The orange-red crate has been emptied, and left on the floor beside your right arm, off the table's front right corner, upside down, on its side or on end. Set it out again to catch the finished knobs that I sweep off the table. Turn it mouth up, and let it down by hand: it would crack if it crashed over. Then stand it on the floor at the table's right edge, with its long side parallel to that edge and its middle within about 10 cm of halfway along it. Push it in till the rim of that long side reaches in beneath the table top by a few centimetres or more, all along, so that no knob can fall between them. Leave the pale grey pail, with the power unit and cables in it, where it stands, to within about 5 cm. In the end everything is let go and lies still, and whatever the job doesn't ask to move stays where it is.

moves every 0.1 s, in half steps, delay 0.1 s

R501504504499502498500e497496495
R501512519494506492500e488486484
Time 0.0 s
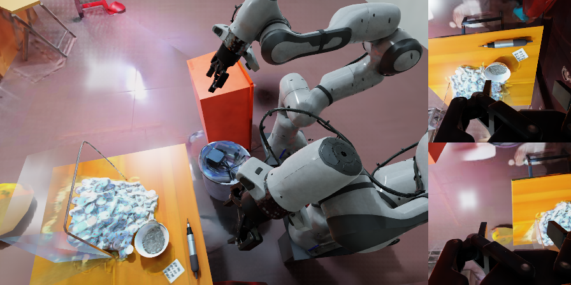C554 R493645425452587494510498401088e643604425 L506650296454589498508502400089e653605321

R502526540488512484500e472468466
R507540566478520475500e452448446
R509550591467526467500e425428431
R512552613458532462500e396412425
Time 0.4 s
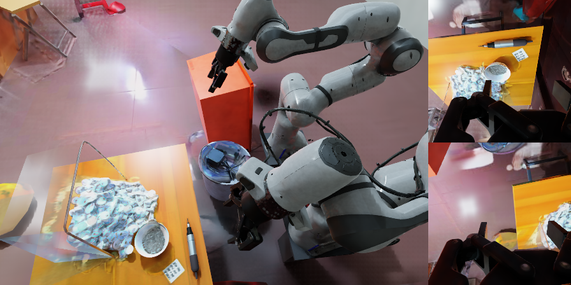C554 R494650429457590491502491400088e640601421 L506650296454589498508502400089e653605321

R514552628448538462500e366400429
R515552640436542467500e337394445
R517548654428546475500e316396470
R520542669421550485500e303404504
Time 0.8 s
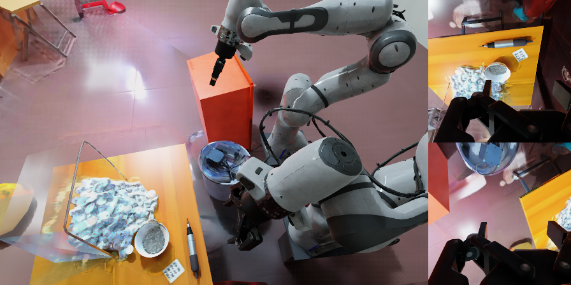C554 R499660449469590470475462411088e623589411 L506650296454589498508502400089e653605321

R524534684420556498500e299418542
R532528701422560513500e305436579
R544522718427564524500e323454613
R563520732436566537500e349476642
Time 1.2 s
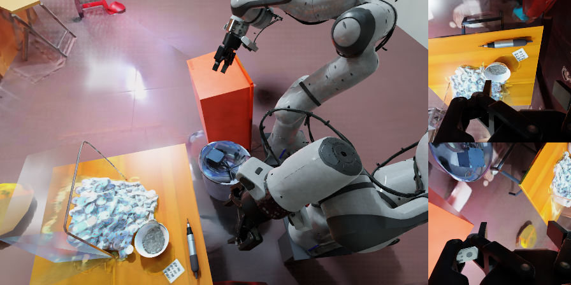C554 R505666476452572450453431445088e599579414 L506650296454589498508502400089e653605321

R585518742447568546500e381494663
R610520742458568549500e415512672
R631520733470566550500e448526673
R645522712481562547500e478536662
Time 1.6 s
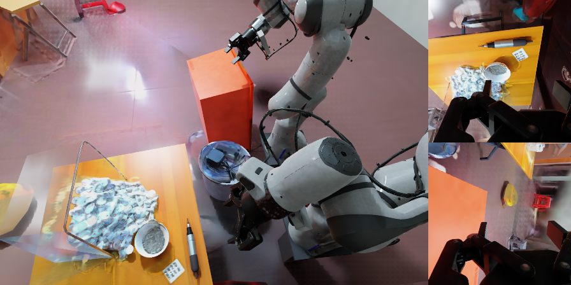C554 R518669506423548458457413478088e585578430 L506650296454589498508502400089e653605321

R646522685491556541500e498542642
R636520652497546534500e512542619
R613514614501536527500e517538593
R577506578503522519500e514528566
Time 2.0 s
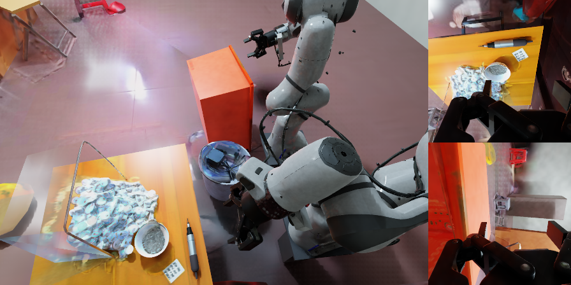C554 R541673532406529483471404496088e584582449 L506650296454589498508502400089e653605321

R538498545503510511500e506518539
R512490524502502507500
R498486514
R497484510
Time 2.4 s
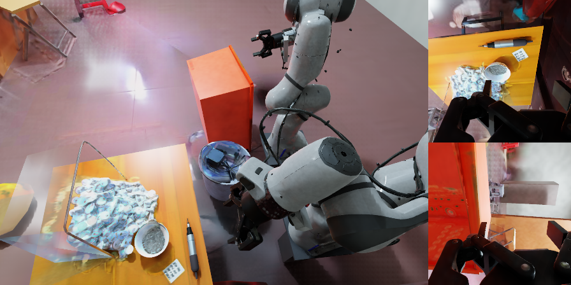C554 R548675539403524490476403497088e586585456 L506650296454589498508502400089e653605321

R498486508
R498488508
R498488506
R498490506
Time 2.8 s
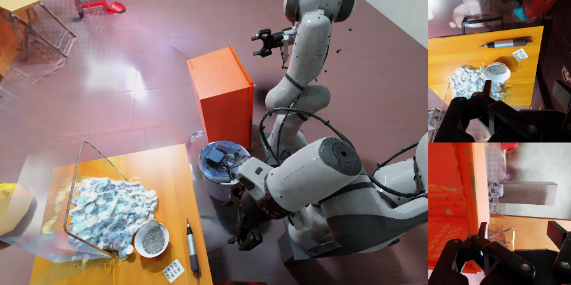C554 R548675539403524490477403497088e586585456 L506650296454589498508502400089e653605321

R499492504
R499494504
R499494504
R499494504
R499494504
R499494504
R501496504
R501498504
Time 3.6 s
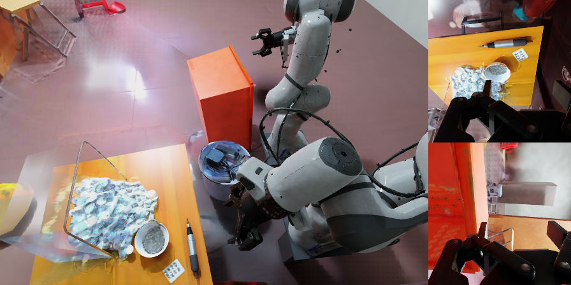C554 R548674539403523490477403497088e586585456 L506650296454589498508502400089e653605321

hold
hold
hold
hold
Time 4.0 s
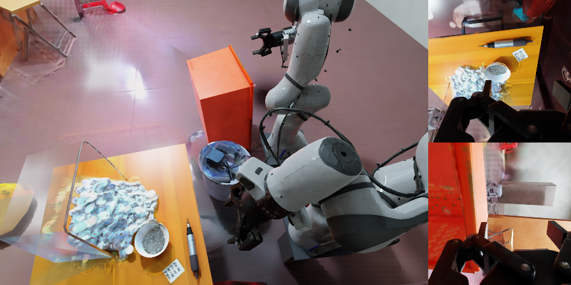C554 R548674540403523490477403496088e586585456 L506650296454589498508502400089e653605321

hold
hold
hold
R503528490501500502500
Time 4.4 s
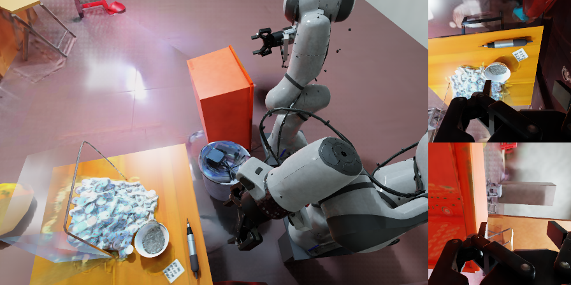C554 R548674540403523490477403496088e586586457 L506650296454589498508502400089e653605321

R505556483500502506500
R505558481
R498574477500502508500
R490580475500502508500
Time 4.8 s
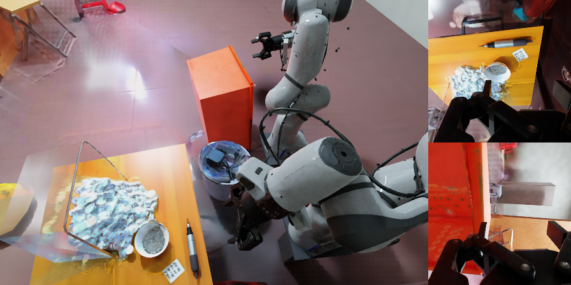C554 R549680539403522490479402496088e585587460 L506650296454589498508502400089e653605321

R486582474499502510500
R465580474499502510500
R448574478499502510500
R437564479500502508500
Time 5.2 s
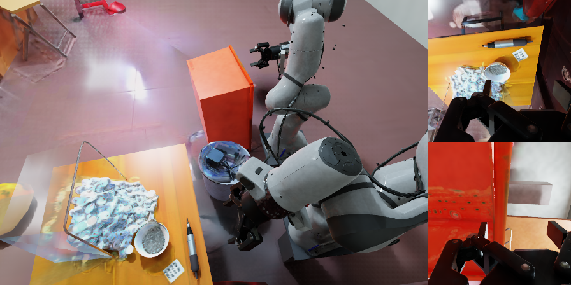C554 R546691536402518491483402497088e584592467 L506650296454589498508502400089e653605321

R451544483500502506500
R454532486
R459522491
R459516491
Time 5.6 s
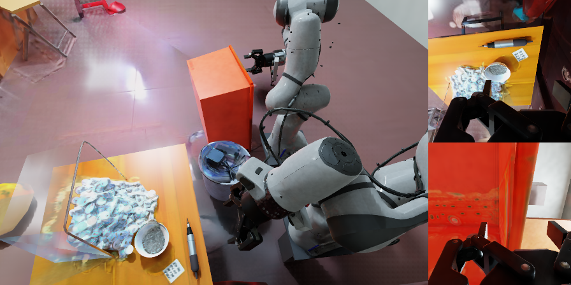C554 R538699534401513490487401497088e581595472 L506650296454589498508502400089e653605321

R459516489
R464514488
R470514488501502496487
R474512489501502496487
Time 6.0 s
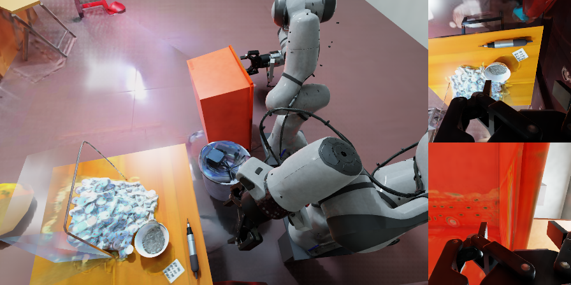C554 R533700534401513490488401497086e580596472 L506650296454589498508502400089e653605321

R476510490501504496489
R476510490
R476510490
R482508489501502496460
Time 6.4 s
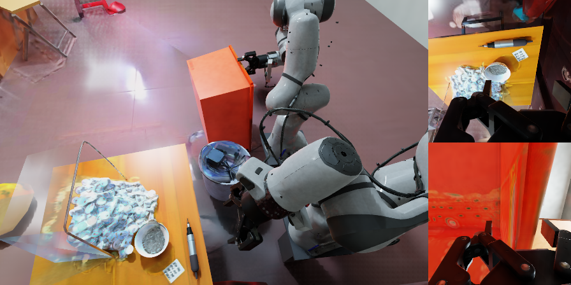C554 R531700534401513490487401497075e579596472 L506650296454589498508502400089e653605321

R488506491501502496460
R492506492501502496460
R494506492501504496460
R494506492501504496460
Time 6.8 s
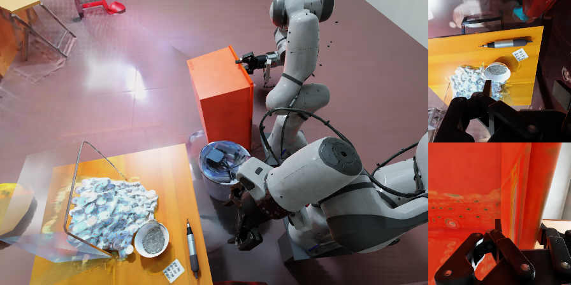C554 R530701534401513490487401497045e579596472 L506650296454589498508502400089e653605321

R494504490501502496460
R494504490501502498470
R494504490501502498480
R494504490501502498491
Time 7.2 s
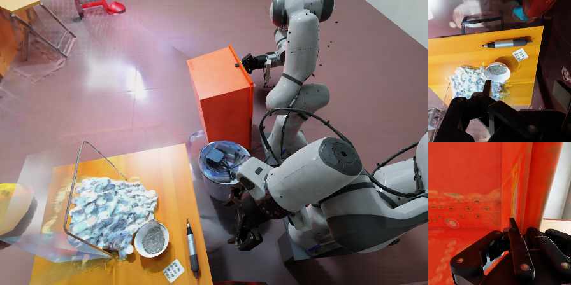C554 R530701534401513490487401497007e579596472 L506650296454589498508502400089e653605321

R494500490501502498494
R494500490501502498494
R494500490501502498494
R494500490
R494500490
R494500490
R494500490
R496502491
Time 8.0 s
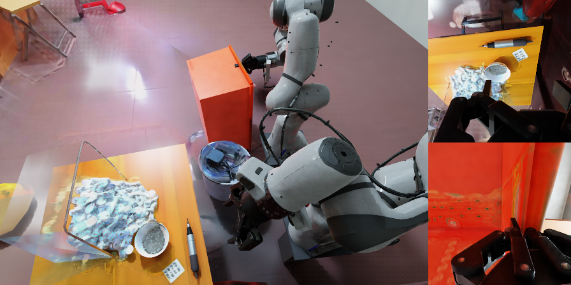C554 R529701534401514491486401496006e579595471 L506650296454589498508502400089e653605321

R498502491
R502504492
R503504495
R503504495
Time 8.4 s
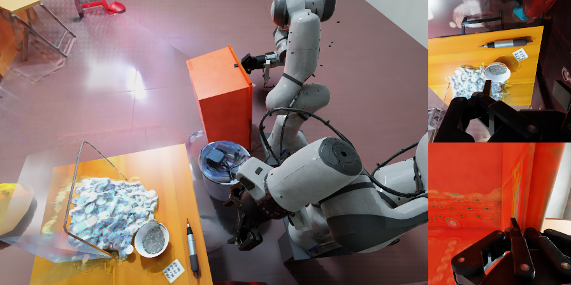C554 R529701533401514492486401496006e579594470 L506650296454589498508502400089e653605321

R503504497
R503504497
R503504497
R503504497
R503504497
R503504497
R503504497
R501504496
R501504496
R501502496
R501502496
R477492492502498494494
R454482488503498490494
R420456489506494479494
R390434492508492471494
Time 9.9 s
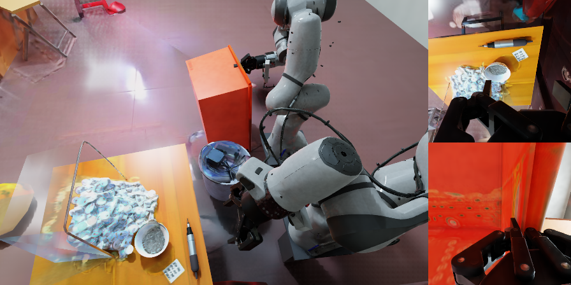C554 R527700533402516492484401495006e578593468 L506650296454589498508502400089e653605321

R379420503510486461494
R382410515513484460494
R397420514515480460494
R411430518514478462494
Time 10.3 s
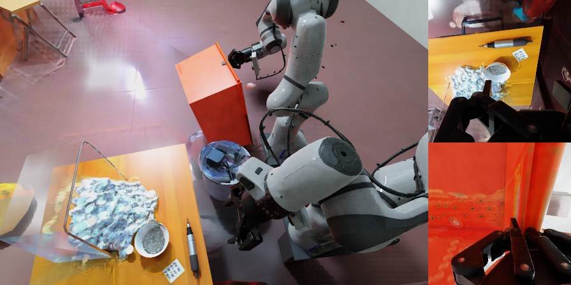C554 R507694530409538484464408487006e574586456 L506650296454589498508502400089e653605321

R419444510514480469494
R419454499513482474494
R422460492511486480494
R420466483508488484494
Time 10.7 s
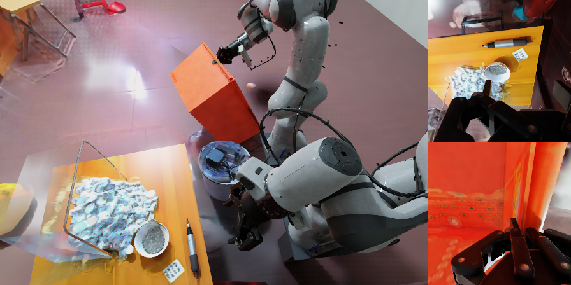C554 R496693528418553479452416477006e571583450 L506650296454589498508502400089e653605321

R418468474508490486494
R417470470508492486494
R439466482506496491494
R439470480506496491494
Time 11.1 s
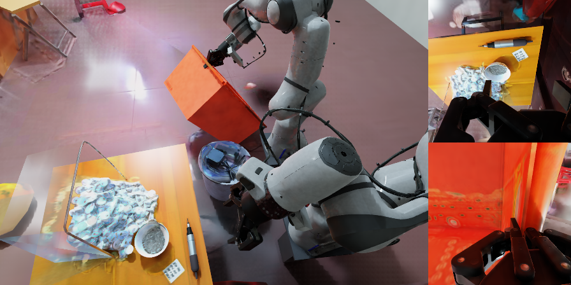C554 R483696521426563477445423468006e567583447 L506650296454589498508502400089e653605321

R438474475506498491494
R430478467507496489494
R443474475506498493494
R439480472506498493494
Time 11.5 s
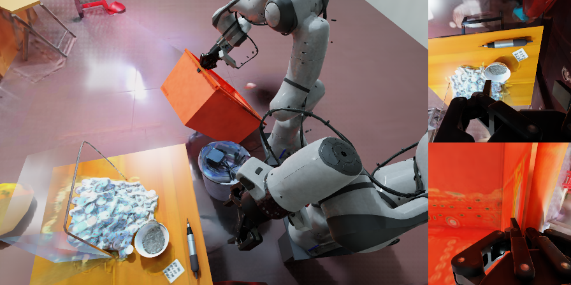C554 R475698516430568477441428464006e564583446 L506650296454589498508502400089e653605321

R437482471506498491494
R426488466507500489494
R438484475504500493494
R430488475504500493494
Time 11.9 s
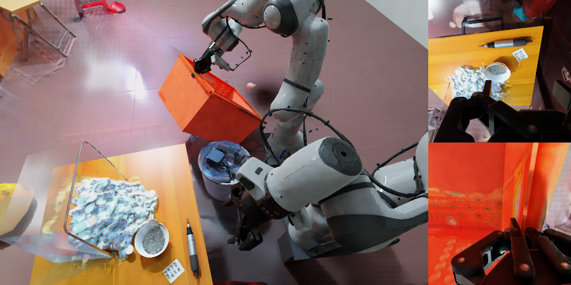C554 R469702510435573479437433461006e562583444 L506650296454589498508502400089e653605321

R426490476506502493494
R416496474506502491494
R426490483503502495494
R420494481504502493494
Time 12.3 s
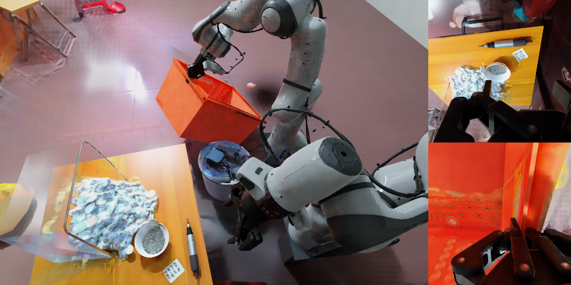C554 R461706504440578482434439457006e558584443 L506650296454589498508502400089e653605321

R415498484506502493494
R406504481506504491494
R416496490505504495494
R412502489506504493494
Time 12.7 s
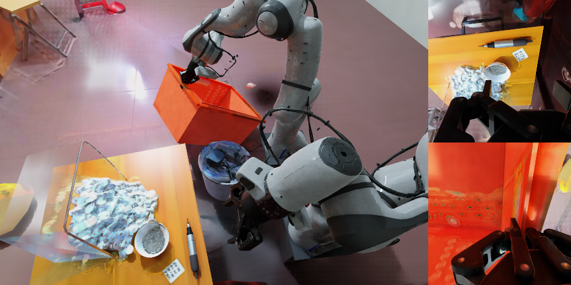C554 R454710498445582485430445455006e553585443 L506650296454589498508502400089e653605321

R410506489506504493494
R403512485506504491494
R415504492505504495494
R412510489506504493494
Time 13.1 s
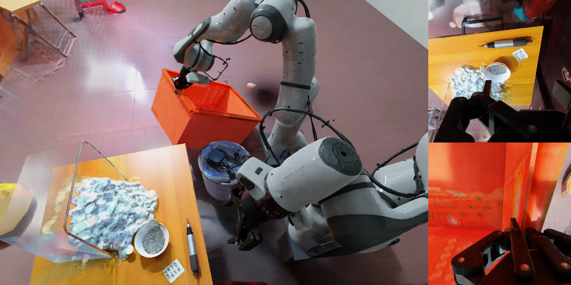C554 R446716493451586488427451453006e547588443 L506650296454589498508502400089e653605321

R410516489506504491494
R405526485507504489494
R417516493506504493494
R417522495506504493494
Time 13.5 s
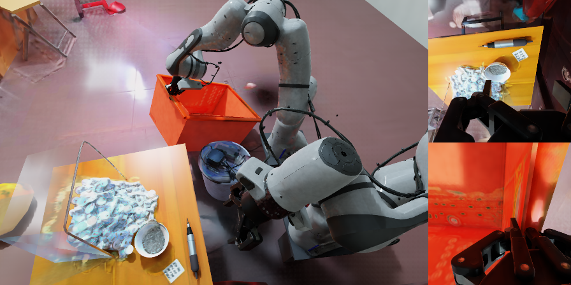C554 R438722488456590492424458451006e540593443 L506650296454589498508502400089e653605321

R417528495508504492494
R413538494509504488494
R425528501508504492494
R425536501509504490494
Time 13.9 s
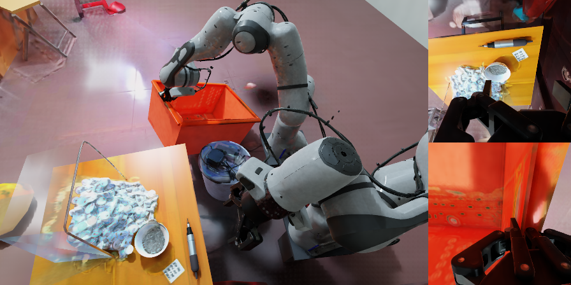C554 R430730482463593495421466449006e531599441 L506650296454589498508502400089e653605321

R427544502509504488494
R424554499512504487494
R437542504509504490494
R439550505509502488494
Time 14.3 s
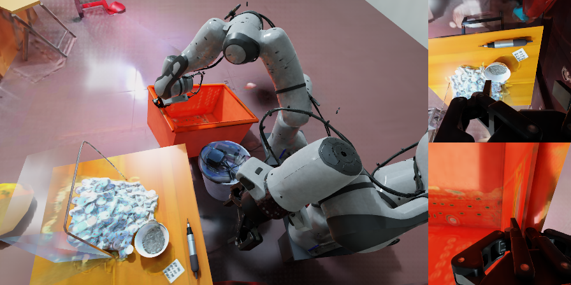C554 R424737479467594499420471448006e523605437 L506650296454589498508502400089e653605321

R441556505510502486494
R439566505513502483494
R448552509510502486494
R448558507510502484494
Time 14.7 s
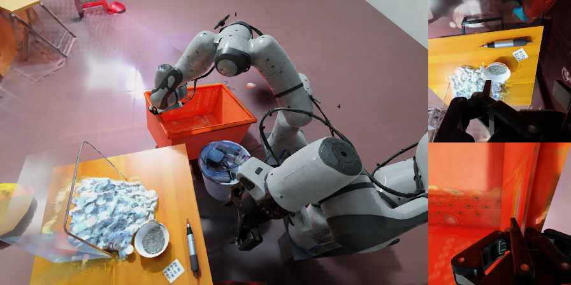C554 R418746476472596503418478447006e516613433 L506650296454589498508502400089e653605321

R447562507510502484494
R445572506513502481494
R454556509510502484494
R453562506512502485494
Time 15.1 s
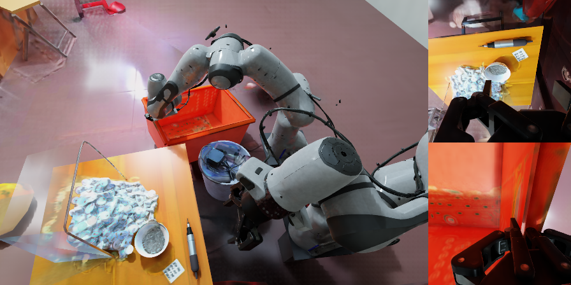C554 R413755473478597506417485446006e509623429 L506650296454589498508502400089e653605321

R451566506513502483494
R451570506513502483494
R454558509512502485494
R459554508512500487494
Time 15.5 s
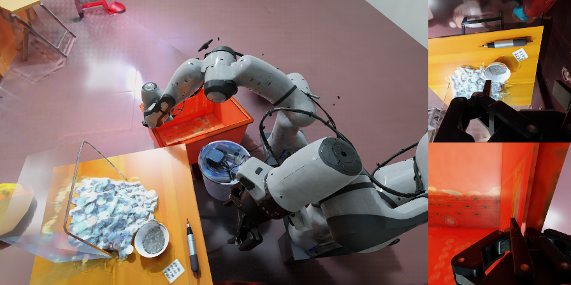C554 R408767471485598510416493446006e504635425 L506650296454589498508502400089e653605321

R462546511512500487494
R464538511511500488494
R466532512509500488494
R470526511509500490494
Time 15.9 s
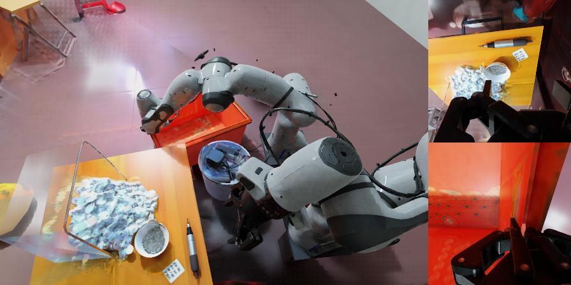C554 R405773470489599513416497446006e502643424 L506650296454589498508502400089e653605321

R474516512508500492494
R479512511508500492494
R479510509508500492494
R479510509508498492494
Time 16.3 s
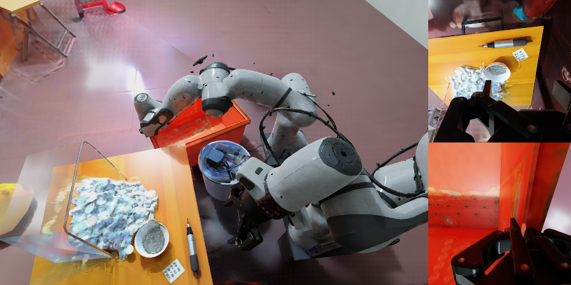C554 R404777469491599514415500447006e501649424 L506650296454589498508502400089e653605321

R480510507508498492494
R480510507508498492494
R481506508508498494494
R483500508508498494494
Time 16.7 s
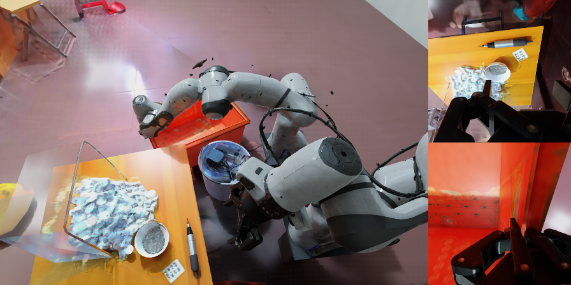C554 R403780469493599515415502447006e501653424 L506650296454589498508502400089e653605321

R485498509507498496494
R488498507505498495494
R488498507505498495494
R488498507505498495494
R488498507505498495494
R488498507505498495494
R488498507507498496494
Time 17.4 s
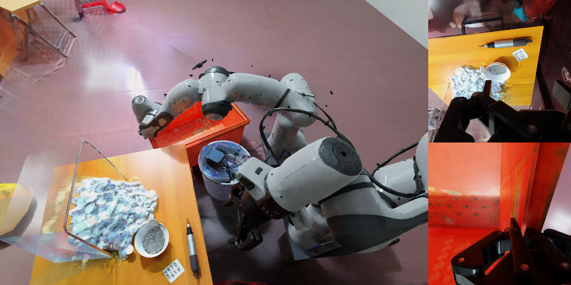C554 R402780469494599515416503447006e501654424 L506650296454589498508502400089e653605321

R488498507507498498494
R488498505507498498494
R488498505507498498494
R488498505507498498494
R493506504507498498494
R498514501505498497494
R498512501505498497540
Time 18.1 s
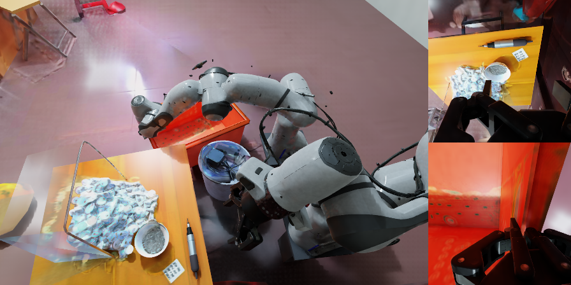C554 R402780469494599515416504447006e501655424 L506650296454589498508502400089e653605321

R498512501505498497540
R498512501505498497540
R494510500504498499536
R492506500504498499526
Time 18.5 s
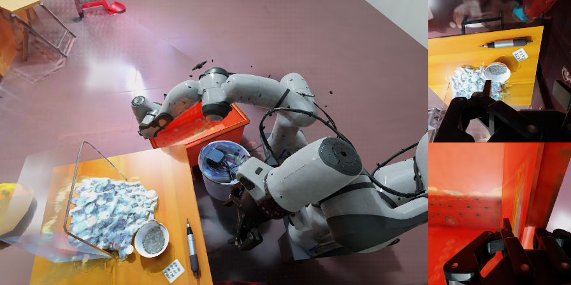C554 R403780470495599516416504447032e501655424 L506650296454589498508502400089e653605321

R492504498504498499516
R494502498504500499507
R494502498
R497502497
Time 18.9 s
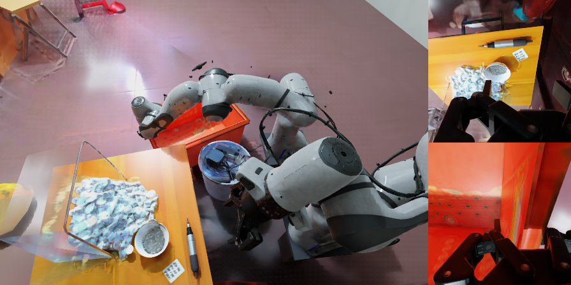C554 R402781470495598516416504446053e501656424 L506650296454589498508502400089e653605321

R497502497
R497502497
R497502497
R496502499
R497502497
R500476494502500499522
R503448490501500498522
R514400487501500498519
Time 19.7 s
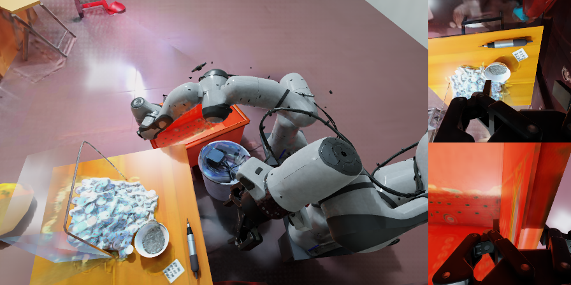C554 R402780470494598518416505446061e501655423 L506650296454589498508502400089e653605321

R527360482499502498509
R570352502495502497500
R608358520491502494500
R609404516490500491500
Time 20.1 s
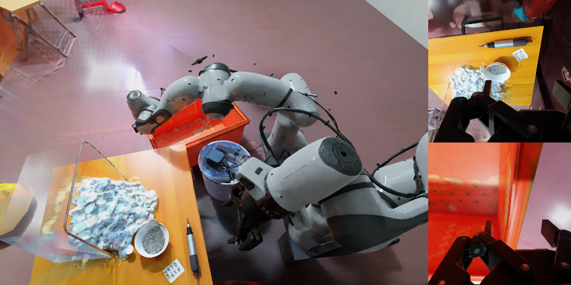C554 R400765471492598521416505447075e502645420 L506650296454589498508502400089e653605321

R614438522489500493500
R610466521489498495500
R608478529490498497500
R591482522490498499500
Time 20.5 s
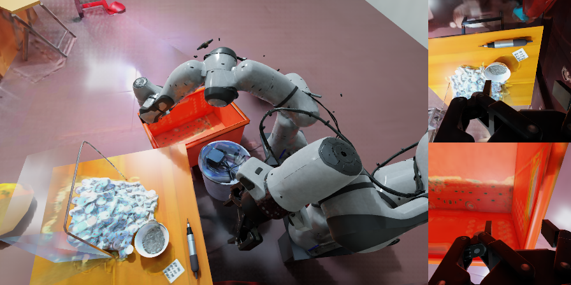C554 R414755479496598519415507448075e506630420 L506650296454589498508502400089e653605321

R588482525489498501500
R588480525487498501500
R592480528485498500500
R577480520487498503500
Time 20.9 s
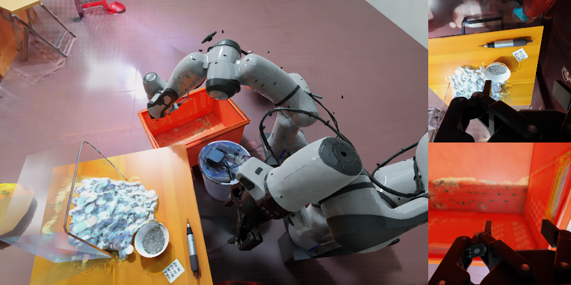C554 R426755487497598517415507449075e508624423 L506650296454589498508502400089e653605321

R577482520487498503500
R580484519484498504500
R586488520484496504500
R571488513484496504500
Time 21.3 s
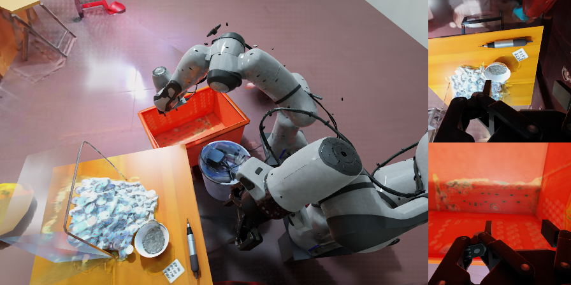C554 R435755494498599515414506449075e510620427 L506650296454589498508502400089e653605321

R573488515484498504500
R572486517484498504500
R577488520484498506500
R565488513486498507500
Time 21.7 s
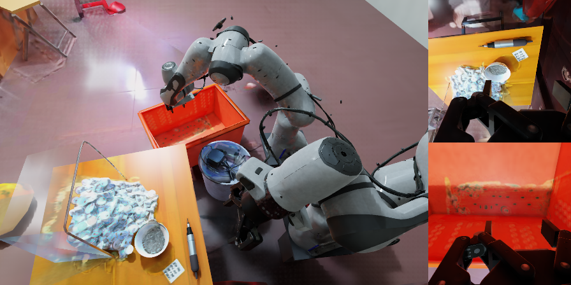C554 R445755501499599511414505450075e513617433 L506650296454589498508502400089e653605321

R568488516486498507500
R570488516486498505500
R575488522486498505500
R561488512486496507500
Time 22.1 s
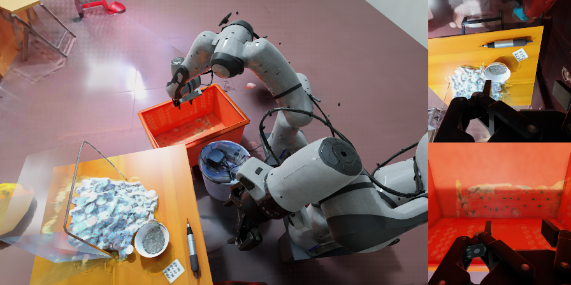C554 R457756509500600507413504451075e516615439 L506650296454589498508502400089e653605321

R562488514486496507500
R566488515486498507500
R573490521486498507500
R561488512486498507500
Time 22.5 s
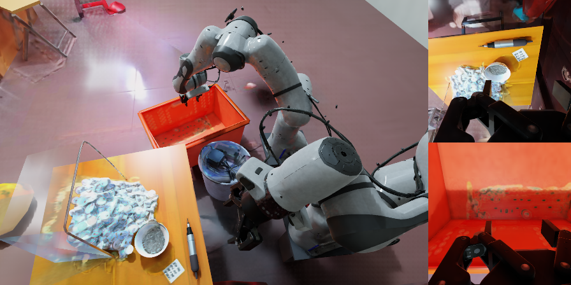C554 R466757516500600504413502451075e519613444 L506650296454589498508502400089e653605321

R561490512486498507500
R563490512486498507500
R570490516484498504500
R558488509486498505500
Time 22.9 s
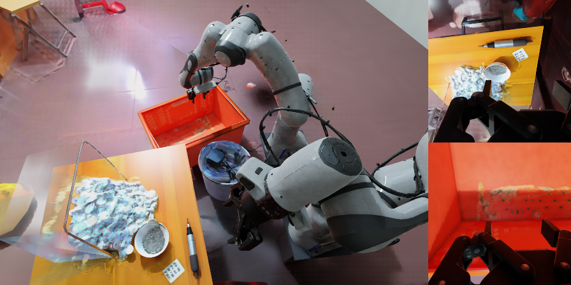C554 R476758523500600501413501452075e522613450 L506650296454589498508502400089e653605321

R559488511486498507500
R560490514486498507500
R568492518486498507500
R555492510486498507500
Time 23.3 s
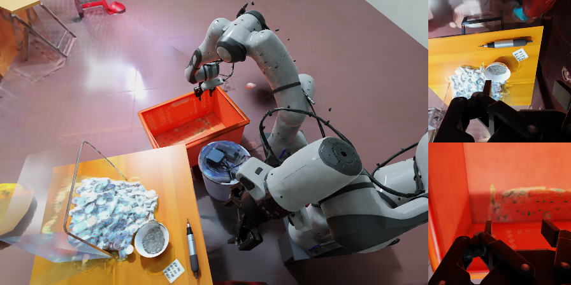C554 R487759529501600498412500452075e525613455 L506650296454589498508502400089e653605321

R555492512488498507500
R556494517488498507500
R560496522488498507500
R549498517488498507500
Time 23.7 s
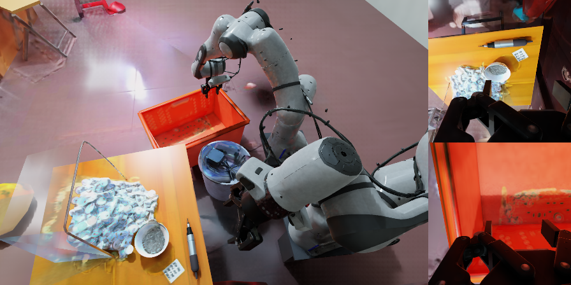C554 R497759535501600495412499453075e528613460 L506650296454589498508502400089e653605321

R552500522490498508500
R551502528490498508500
R553506533492498508500
R544506528492496506500
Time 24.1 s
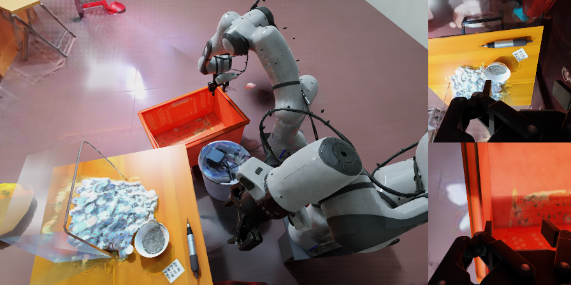C554 R508760541501600492411497454075e532613465 L506650296454589498508502400089e653605321

R538508527492496506500
R529510522494496507500
R524508519494496507500
R519508515495496505500
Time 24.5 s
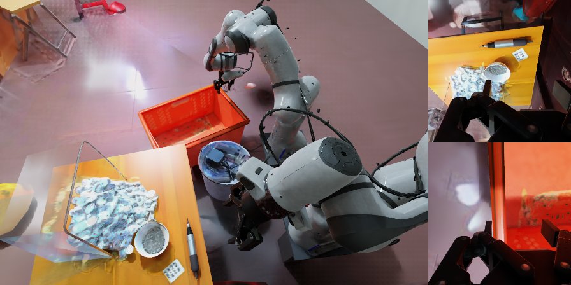C554 R517761546501600491411496454075e535614469 L506650296454589498508502400089e653605321

R513506512495498505500
R510504509497498505500
R508504508497496505500
R507502506497496505500
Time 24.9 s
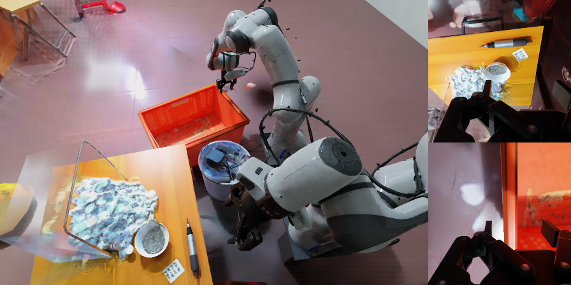C554 R520762549501600490411496454075e536615472 L506650296454589498508502400089e653605321

R507502506497496505500
R507502506497498505500
R505502505497498505500
R499500502496498507500
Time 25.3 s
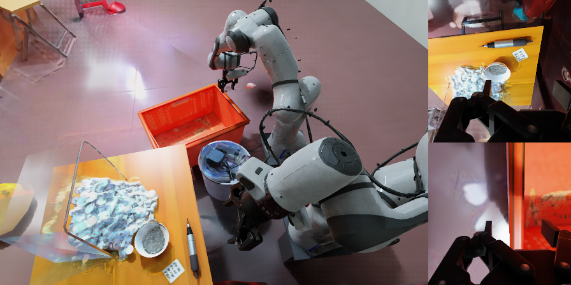C554 R523762550501600490411496454075e537616473 L506650296454589498508502400089e653605321

R496500499496496507500
R493498496496496507500
R489498495497496505500
R489498495495498505500
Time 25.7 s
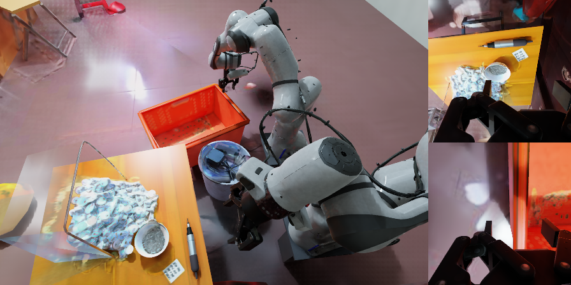C554 R524763551501600490412496453075e537616473 L506650296454589498508502400089e653605321

R489498495495498505500
R489498495497498505500
R491498496497498505500
R491498494497498505500
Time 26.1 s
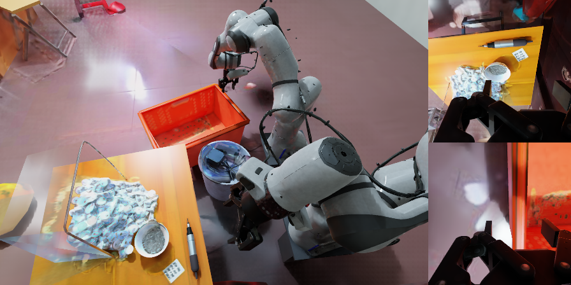C554 R523763551500599490412496453075e537616473 L506650296454589498508502400089e653605321

R493500494497498505500
R493500494497498505500
R491498494497498505500
R491498494497498505500
R491498496497498505500
R491498494497498505500
R491498494497498505500
R491498494497498505500
R491498494497498505500
R491498494497498505500
R493498496
R495498497
R496498499
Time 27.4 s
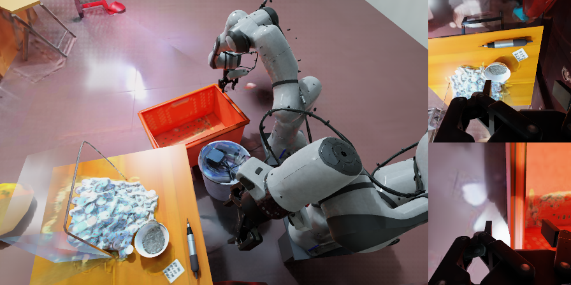C554 R523763550499599489412494453075e537616473 L506650296454589498508502400089e653605321

R496498499
R496498499
hold
R484524490
R474550481
R467568475
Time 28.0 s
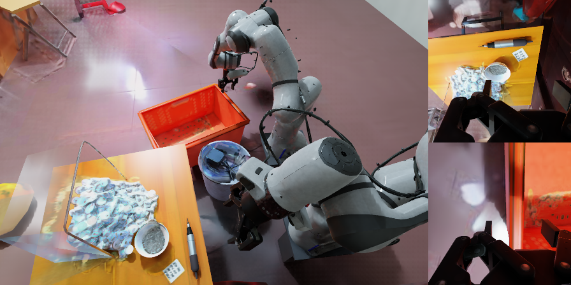C554 R521764549498599488412493453075e536618474 L506650296454589498508502400089e653605321

R476586481502498501494
R486596492504498499494
R496586501504498499488
R498574506504500499493
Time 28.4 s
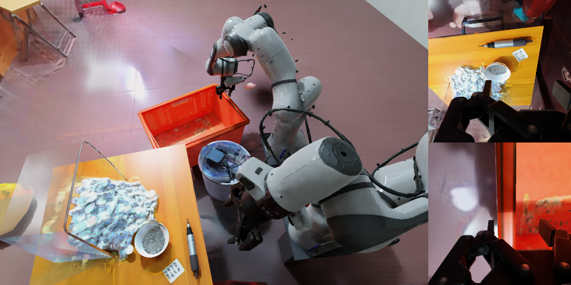C554 R518776545498599486413492452067e534624476 L506650296454589498508502400089e653605321

R499548512504500499460
R496526514506500502460
R495510513506500502460
R495502511506500502460
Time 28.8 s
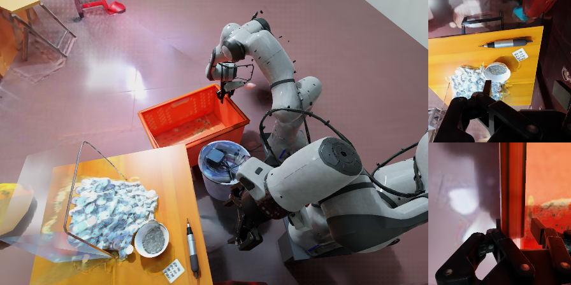C554 R519781545499599486413493452043e533629478 L506650296454589498508502400089e653605321

R496502507504500501462
R498502506504500501473
R499502504504500501483
R496502501504500501493
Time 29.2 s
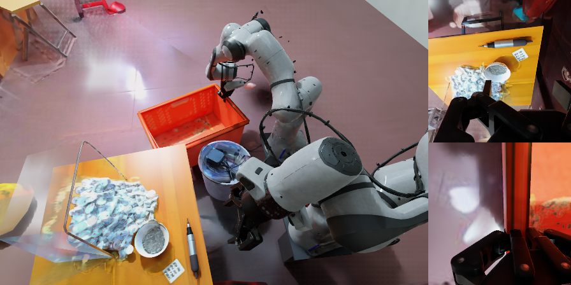C554 R519781546499599487412493452006e533629478 L506650296454589498508502400089e653605321

R494502500504500501494
R494502500504500501494
R494502500
R494502500
R494502500
R494502500
R471502492
R446502484
R418500472504498501494
R398498463
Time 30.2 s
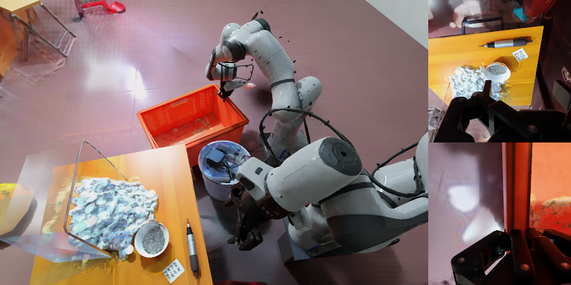C554 R516781545498599488413492451006e532629477 L506650296454589498508502400089e653605321

R388496456502498499494
R388496454
R393496457
R401496461501500498494
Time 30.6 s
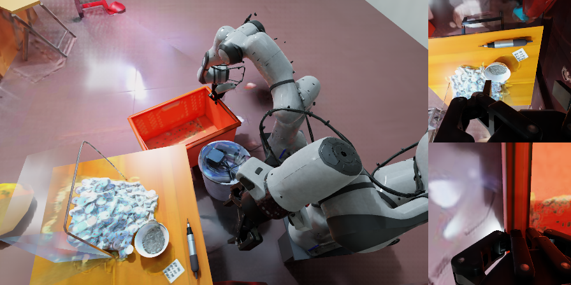C554 R502781540498599489414492449006e527630473 L506650296454589498508502400089e653605321

R406496465
R406496465
R406496463
R405496460
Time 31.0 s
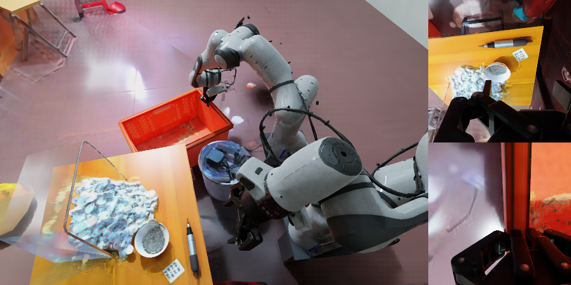C554 R487781534497599490415492448006e522631468 L506650296454589498508502400089e653605321

R404496458497502495494
R404496458
R404496456
R406496457499502496494
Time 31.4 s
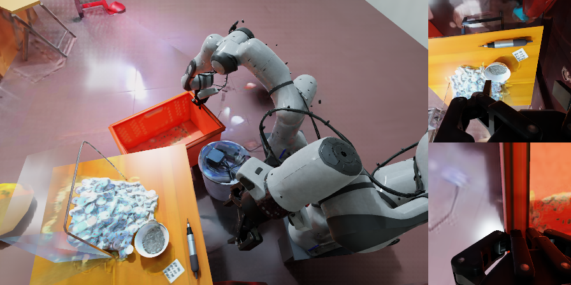C554 R474781528497599489415492448006e518634464 L506650296454589498508502400089e653605321

R408496455
R409496453
R409496451500502494494
R412496450500502494494
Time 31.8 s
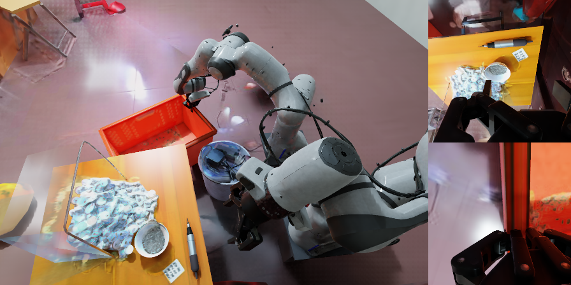C554 R461781522497599489416491447006e514636459 L506650296454589498508502400089e653605321

R412496448500504494494
R415496445500504494494
R418496443500504494494
R421496438500506494494
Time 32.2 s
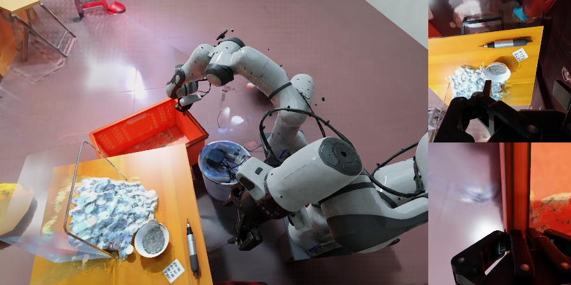C554 R447781513497599489415491447006e510640454 L506650296454589498508502400089e653605321

R424496435500508494494
R427496431500508494494
R434496423500510494494
R441496416502510494494
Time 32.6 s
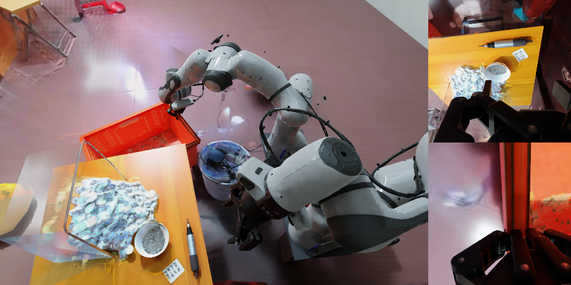C554 R438781504497599488414491449006e508642450 L506650296454589498508502400089e653605321

R449496412502512494494
R465496406501514496494
R478496401501516496494
R491496400501518496494
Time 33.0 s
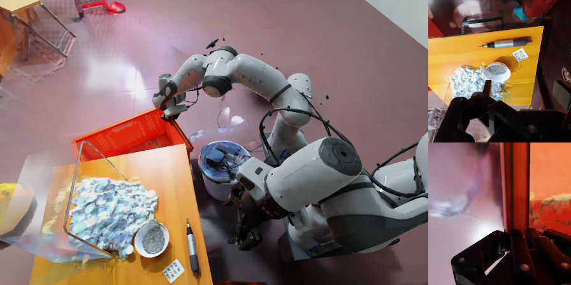C554 R430781491497599488412492453006e505642442 L506650296454589498508502400089e653605321

R515496396501520496494
R533496391501522496494
R546496388501522496494
R559494385499524496494
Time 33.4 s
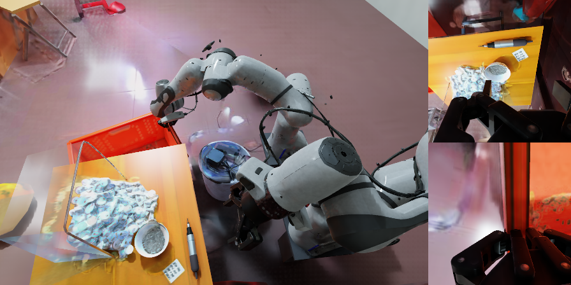C554 R429782480496599489409491459006e504640436 L506650296454589498508502400089e653605321

R569494386499524496494
R574494393499522496494
R569494417498518493494
R569494427498516493494
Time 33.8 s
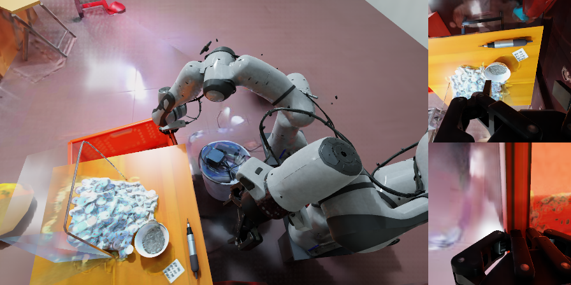C554 R433782465493599490406491468006e505634428 L506650296454589498508502400089e653605321

R564494438498514493494
R562494444498514493494
R557494449498512493494
R553494454498510493494
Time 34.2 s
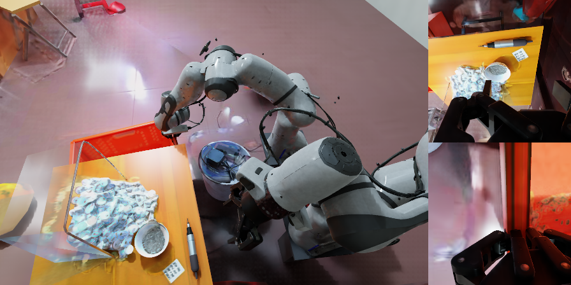C554 R437782460493599490404491472006e505631425 L506650296454589498508502400089e653605321

R550494457500510494494
R548494461500508494494
R545494462500508494494
R543494464499508496494
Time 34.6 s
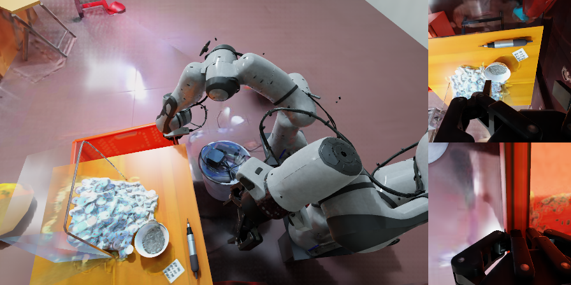C554 R439782456493599490404491475006e506629424 L506650296454589498508502400089e653605321

R542494466499508496494
R539494471499506496494
R535494476500506494494
R532494480500504494494
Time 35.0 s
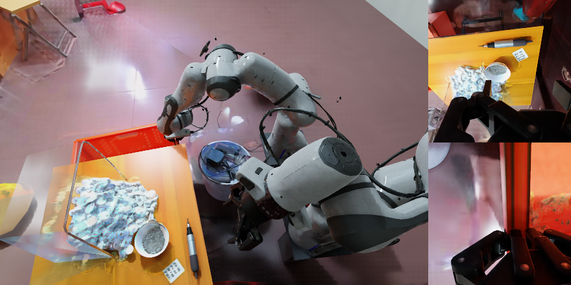C554 R441782454493599490403491477006e506628423 L506650296454589498508502400089e653605321

R530494481500504494494
R530494481500504494494
R529494483500504494494
R529494483500504494494
R529494483500504494494
R529494483500504494494
R529494483500504494494
R529494485
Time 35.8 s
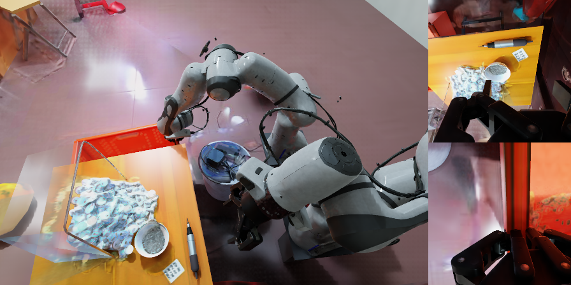C554 R442782453494599490403491478006e507628422 L506650296454589498508502400089e653605321

R523494492
R518494496
R512494501
R512494501
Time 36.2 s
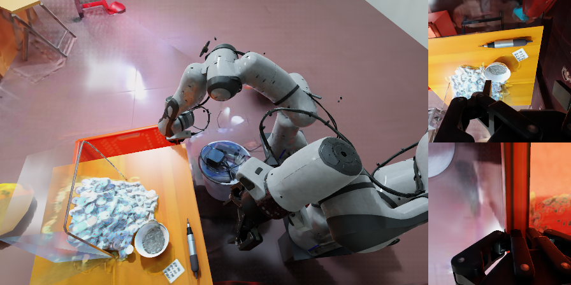C554 R444782451495599490403493479006e507627421 L506650296454589498508502400089e653605321

R512494503
R512494503
R512494503
R512494503
R510494503
R508494502
R503494503
R501494504
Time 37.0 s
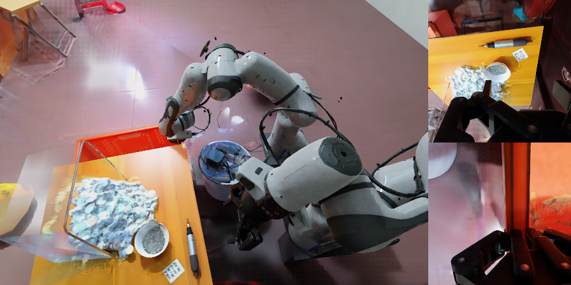C554 R445782451495599490402493479006e507626421 L506650296454589498508502400089e653605321

R499494504
R499494504
R499494504500498500540
R499494504500498500540
R499494504500498500540
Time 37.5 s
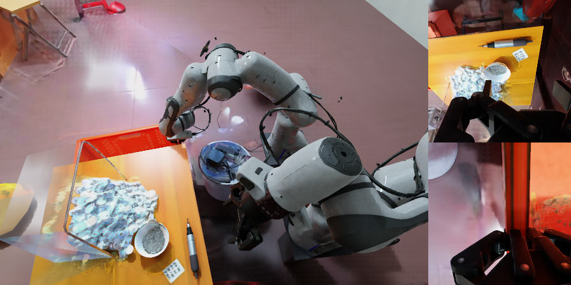C554 R445782451496599490402494479012e507626421 L506650296454589498508502400089e653605321

R495494505500498500536
R492496506499498502526
R490498506499498502516
R493500504499498502506
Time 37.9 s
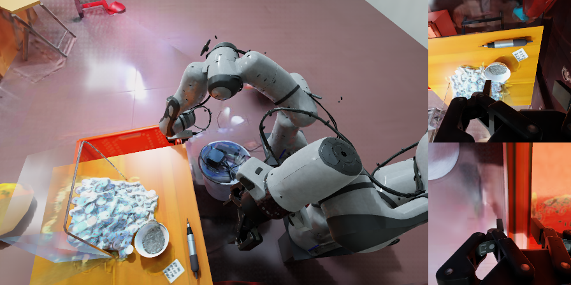C554 R446781451496599489402494479053e507625421 L506650296454589498508502400089e653605321

R493500504
R493500504
R491500504
R491500504
R491500504
R491500504
R491500504
R487474511500498500522
R483446518500500500522
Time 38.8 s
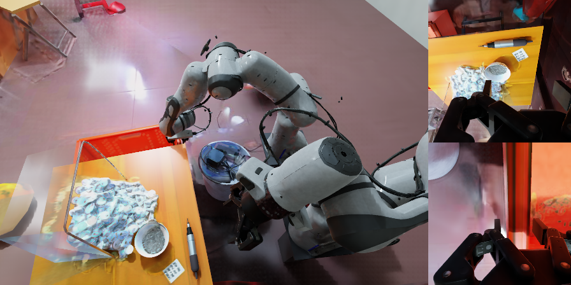C554 R446780451496599490402494479054e508624421 L506650296454589498508502400089e653605321

R479408534500500500533
R481378542500502500523
R483364556500502500513
R490362563
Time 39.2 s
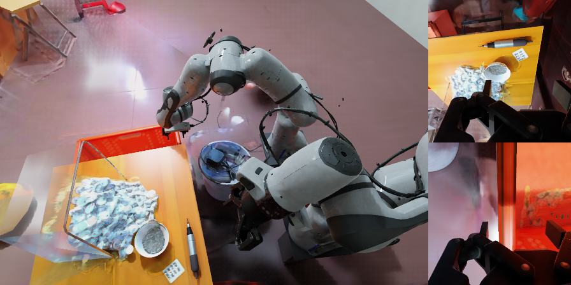C554 R442769457495599490403493477087e511619422 L506650296454589498508502400089e653605321

R492374570
R493388575
R496428548
R496464524
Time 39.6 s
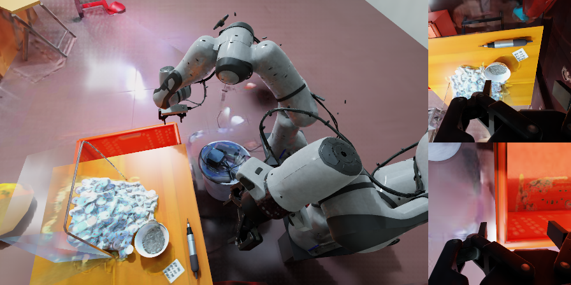C554 R440749469495599489403492477089e517609424 L506650296454589498508502400089e653605321

R493494504
R493508496
R492510498
R492510498
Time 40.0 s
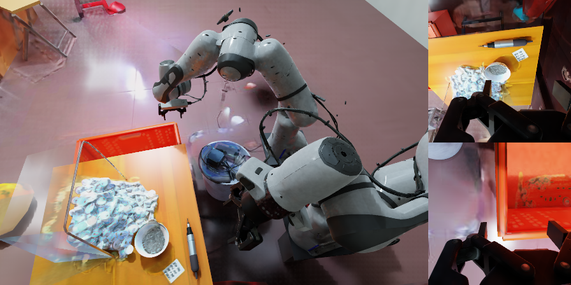C554 R441745471495599489403492477089e519607424 L506650296454589498508502400089e653605321

R492510498
R492510498
R492510498
R492510498
R492510498
R492510498
R492508500
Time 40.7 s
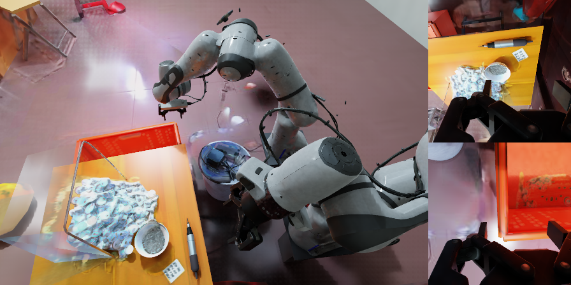C554 R441746471496599489403493478089e519607424 L506650296454589498508502400089e653605321

R491504504
R491502504
R493500504
R495500503
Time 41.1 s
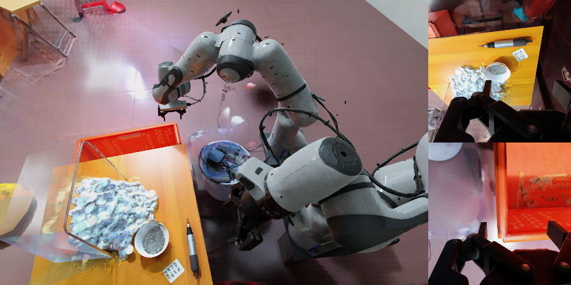C554 R440746470496599489403494479089e518608424 L506650296454589498508502400089e653605321

R497498503
hold
hold
hold
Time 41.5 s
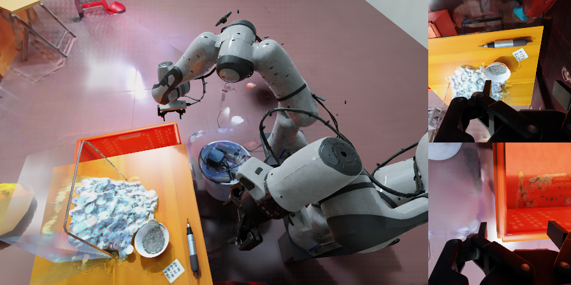C554 R440746470496599489403493478089e518608424 L506650296454589498508502400089e653605321

hold
hold
hold
hold
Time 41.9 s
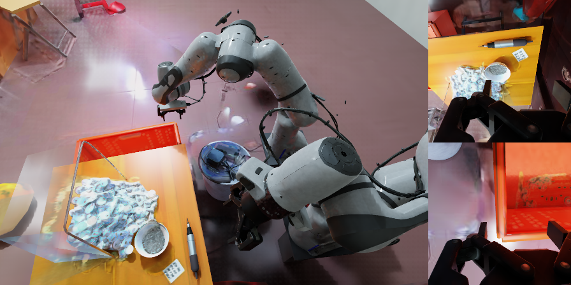C554 R440746470496599489403493478089e518608424 L506650296454589498508502400089e653605321

hold
hold
hold
hold
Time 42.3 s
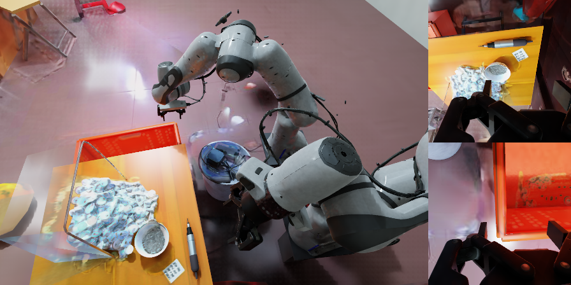C554 R439746471495599490403493478089e518608424 L506650296454589498508502400089e653605321

done
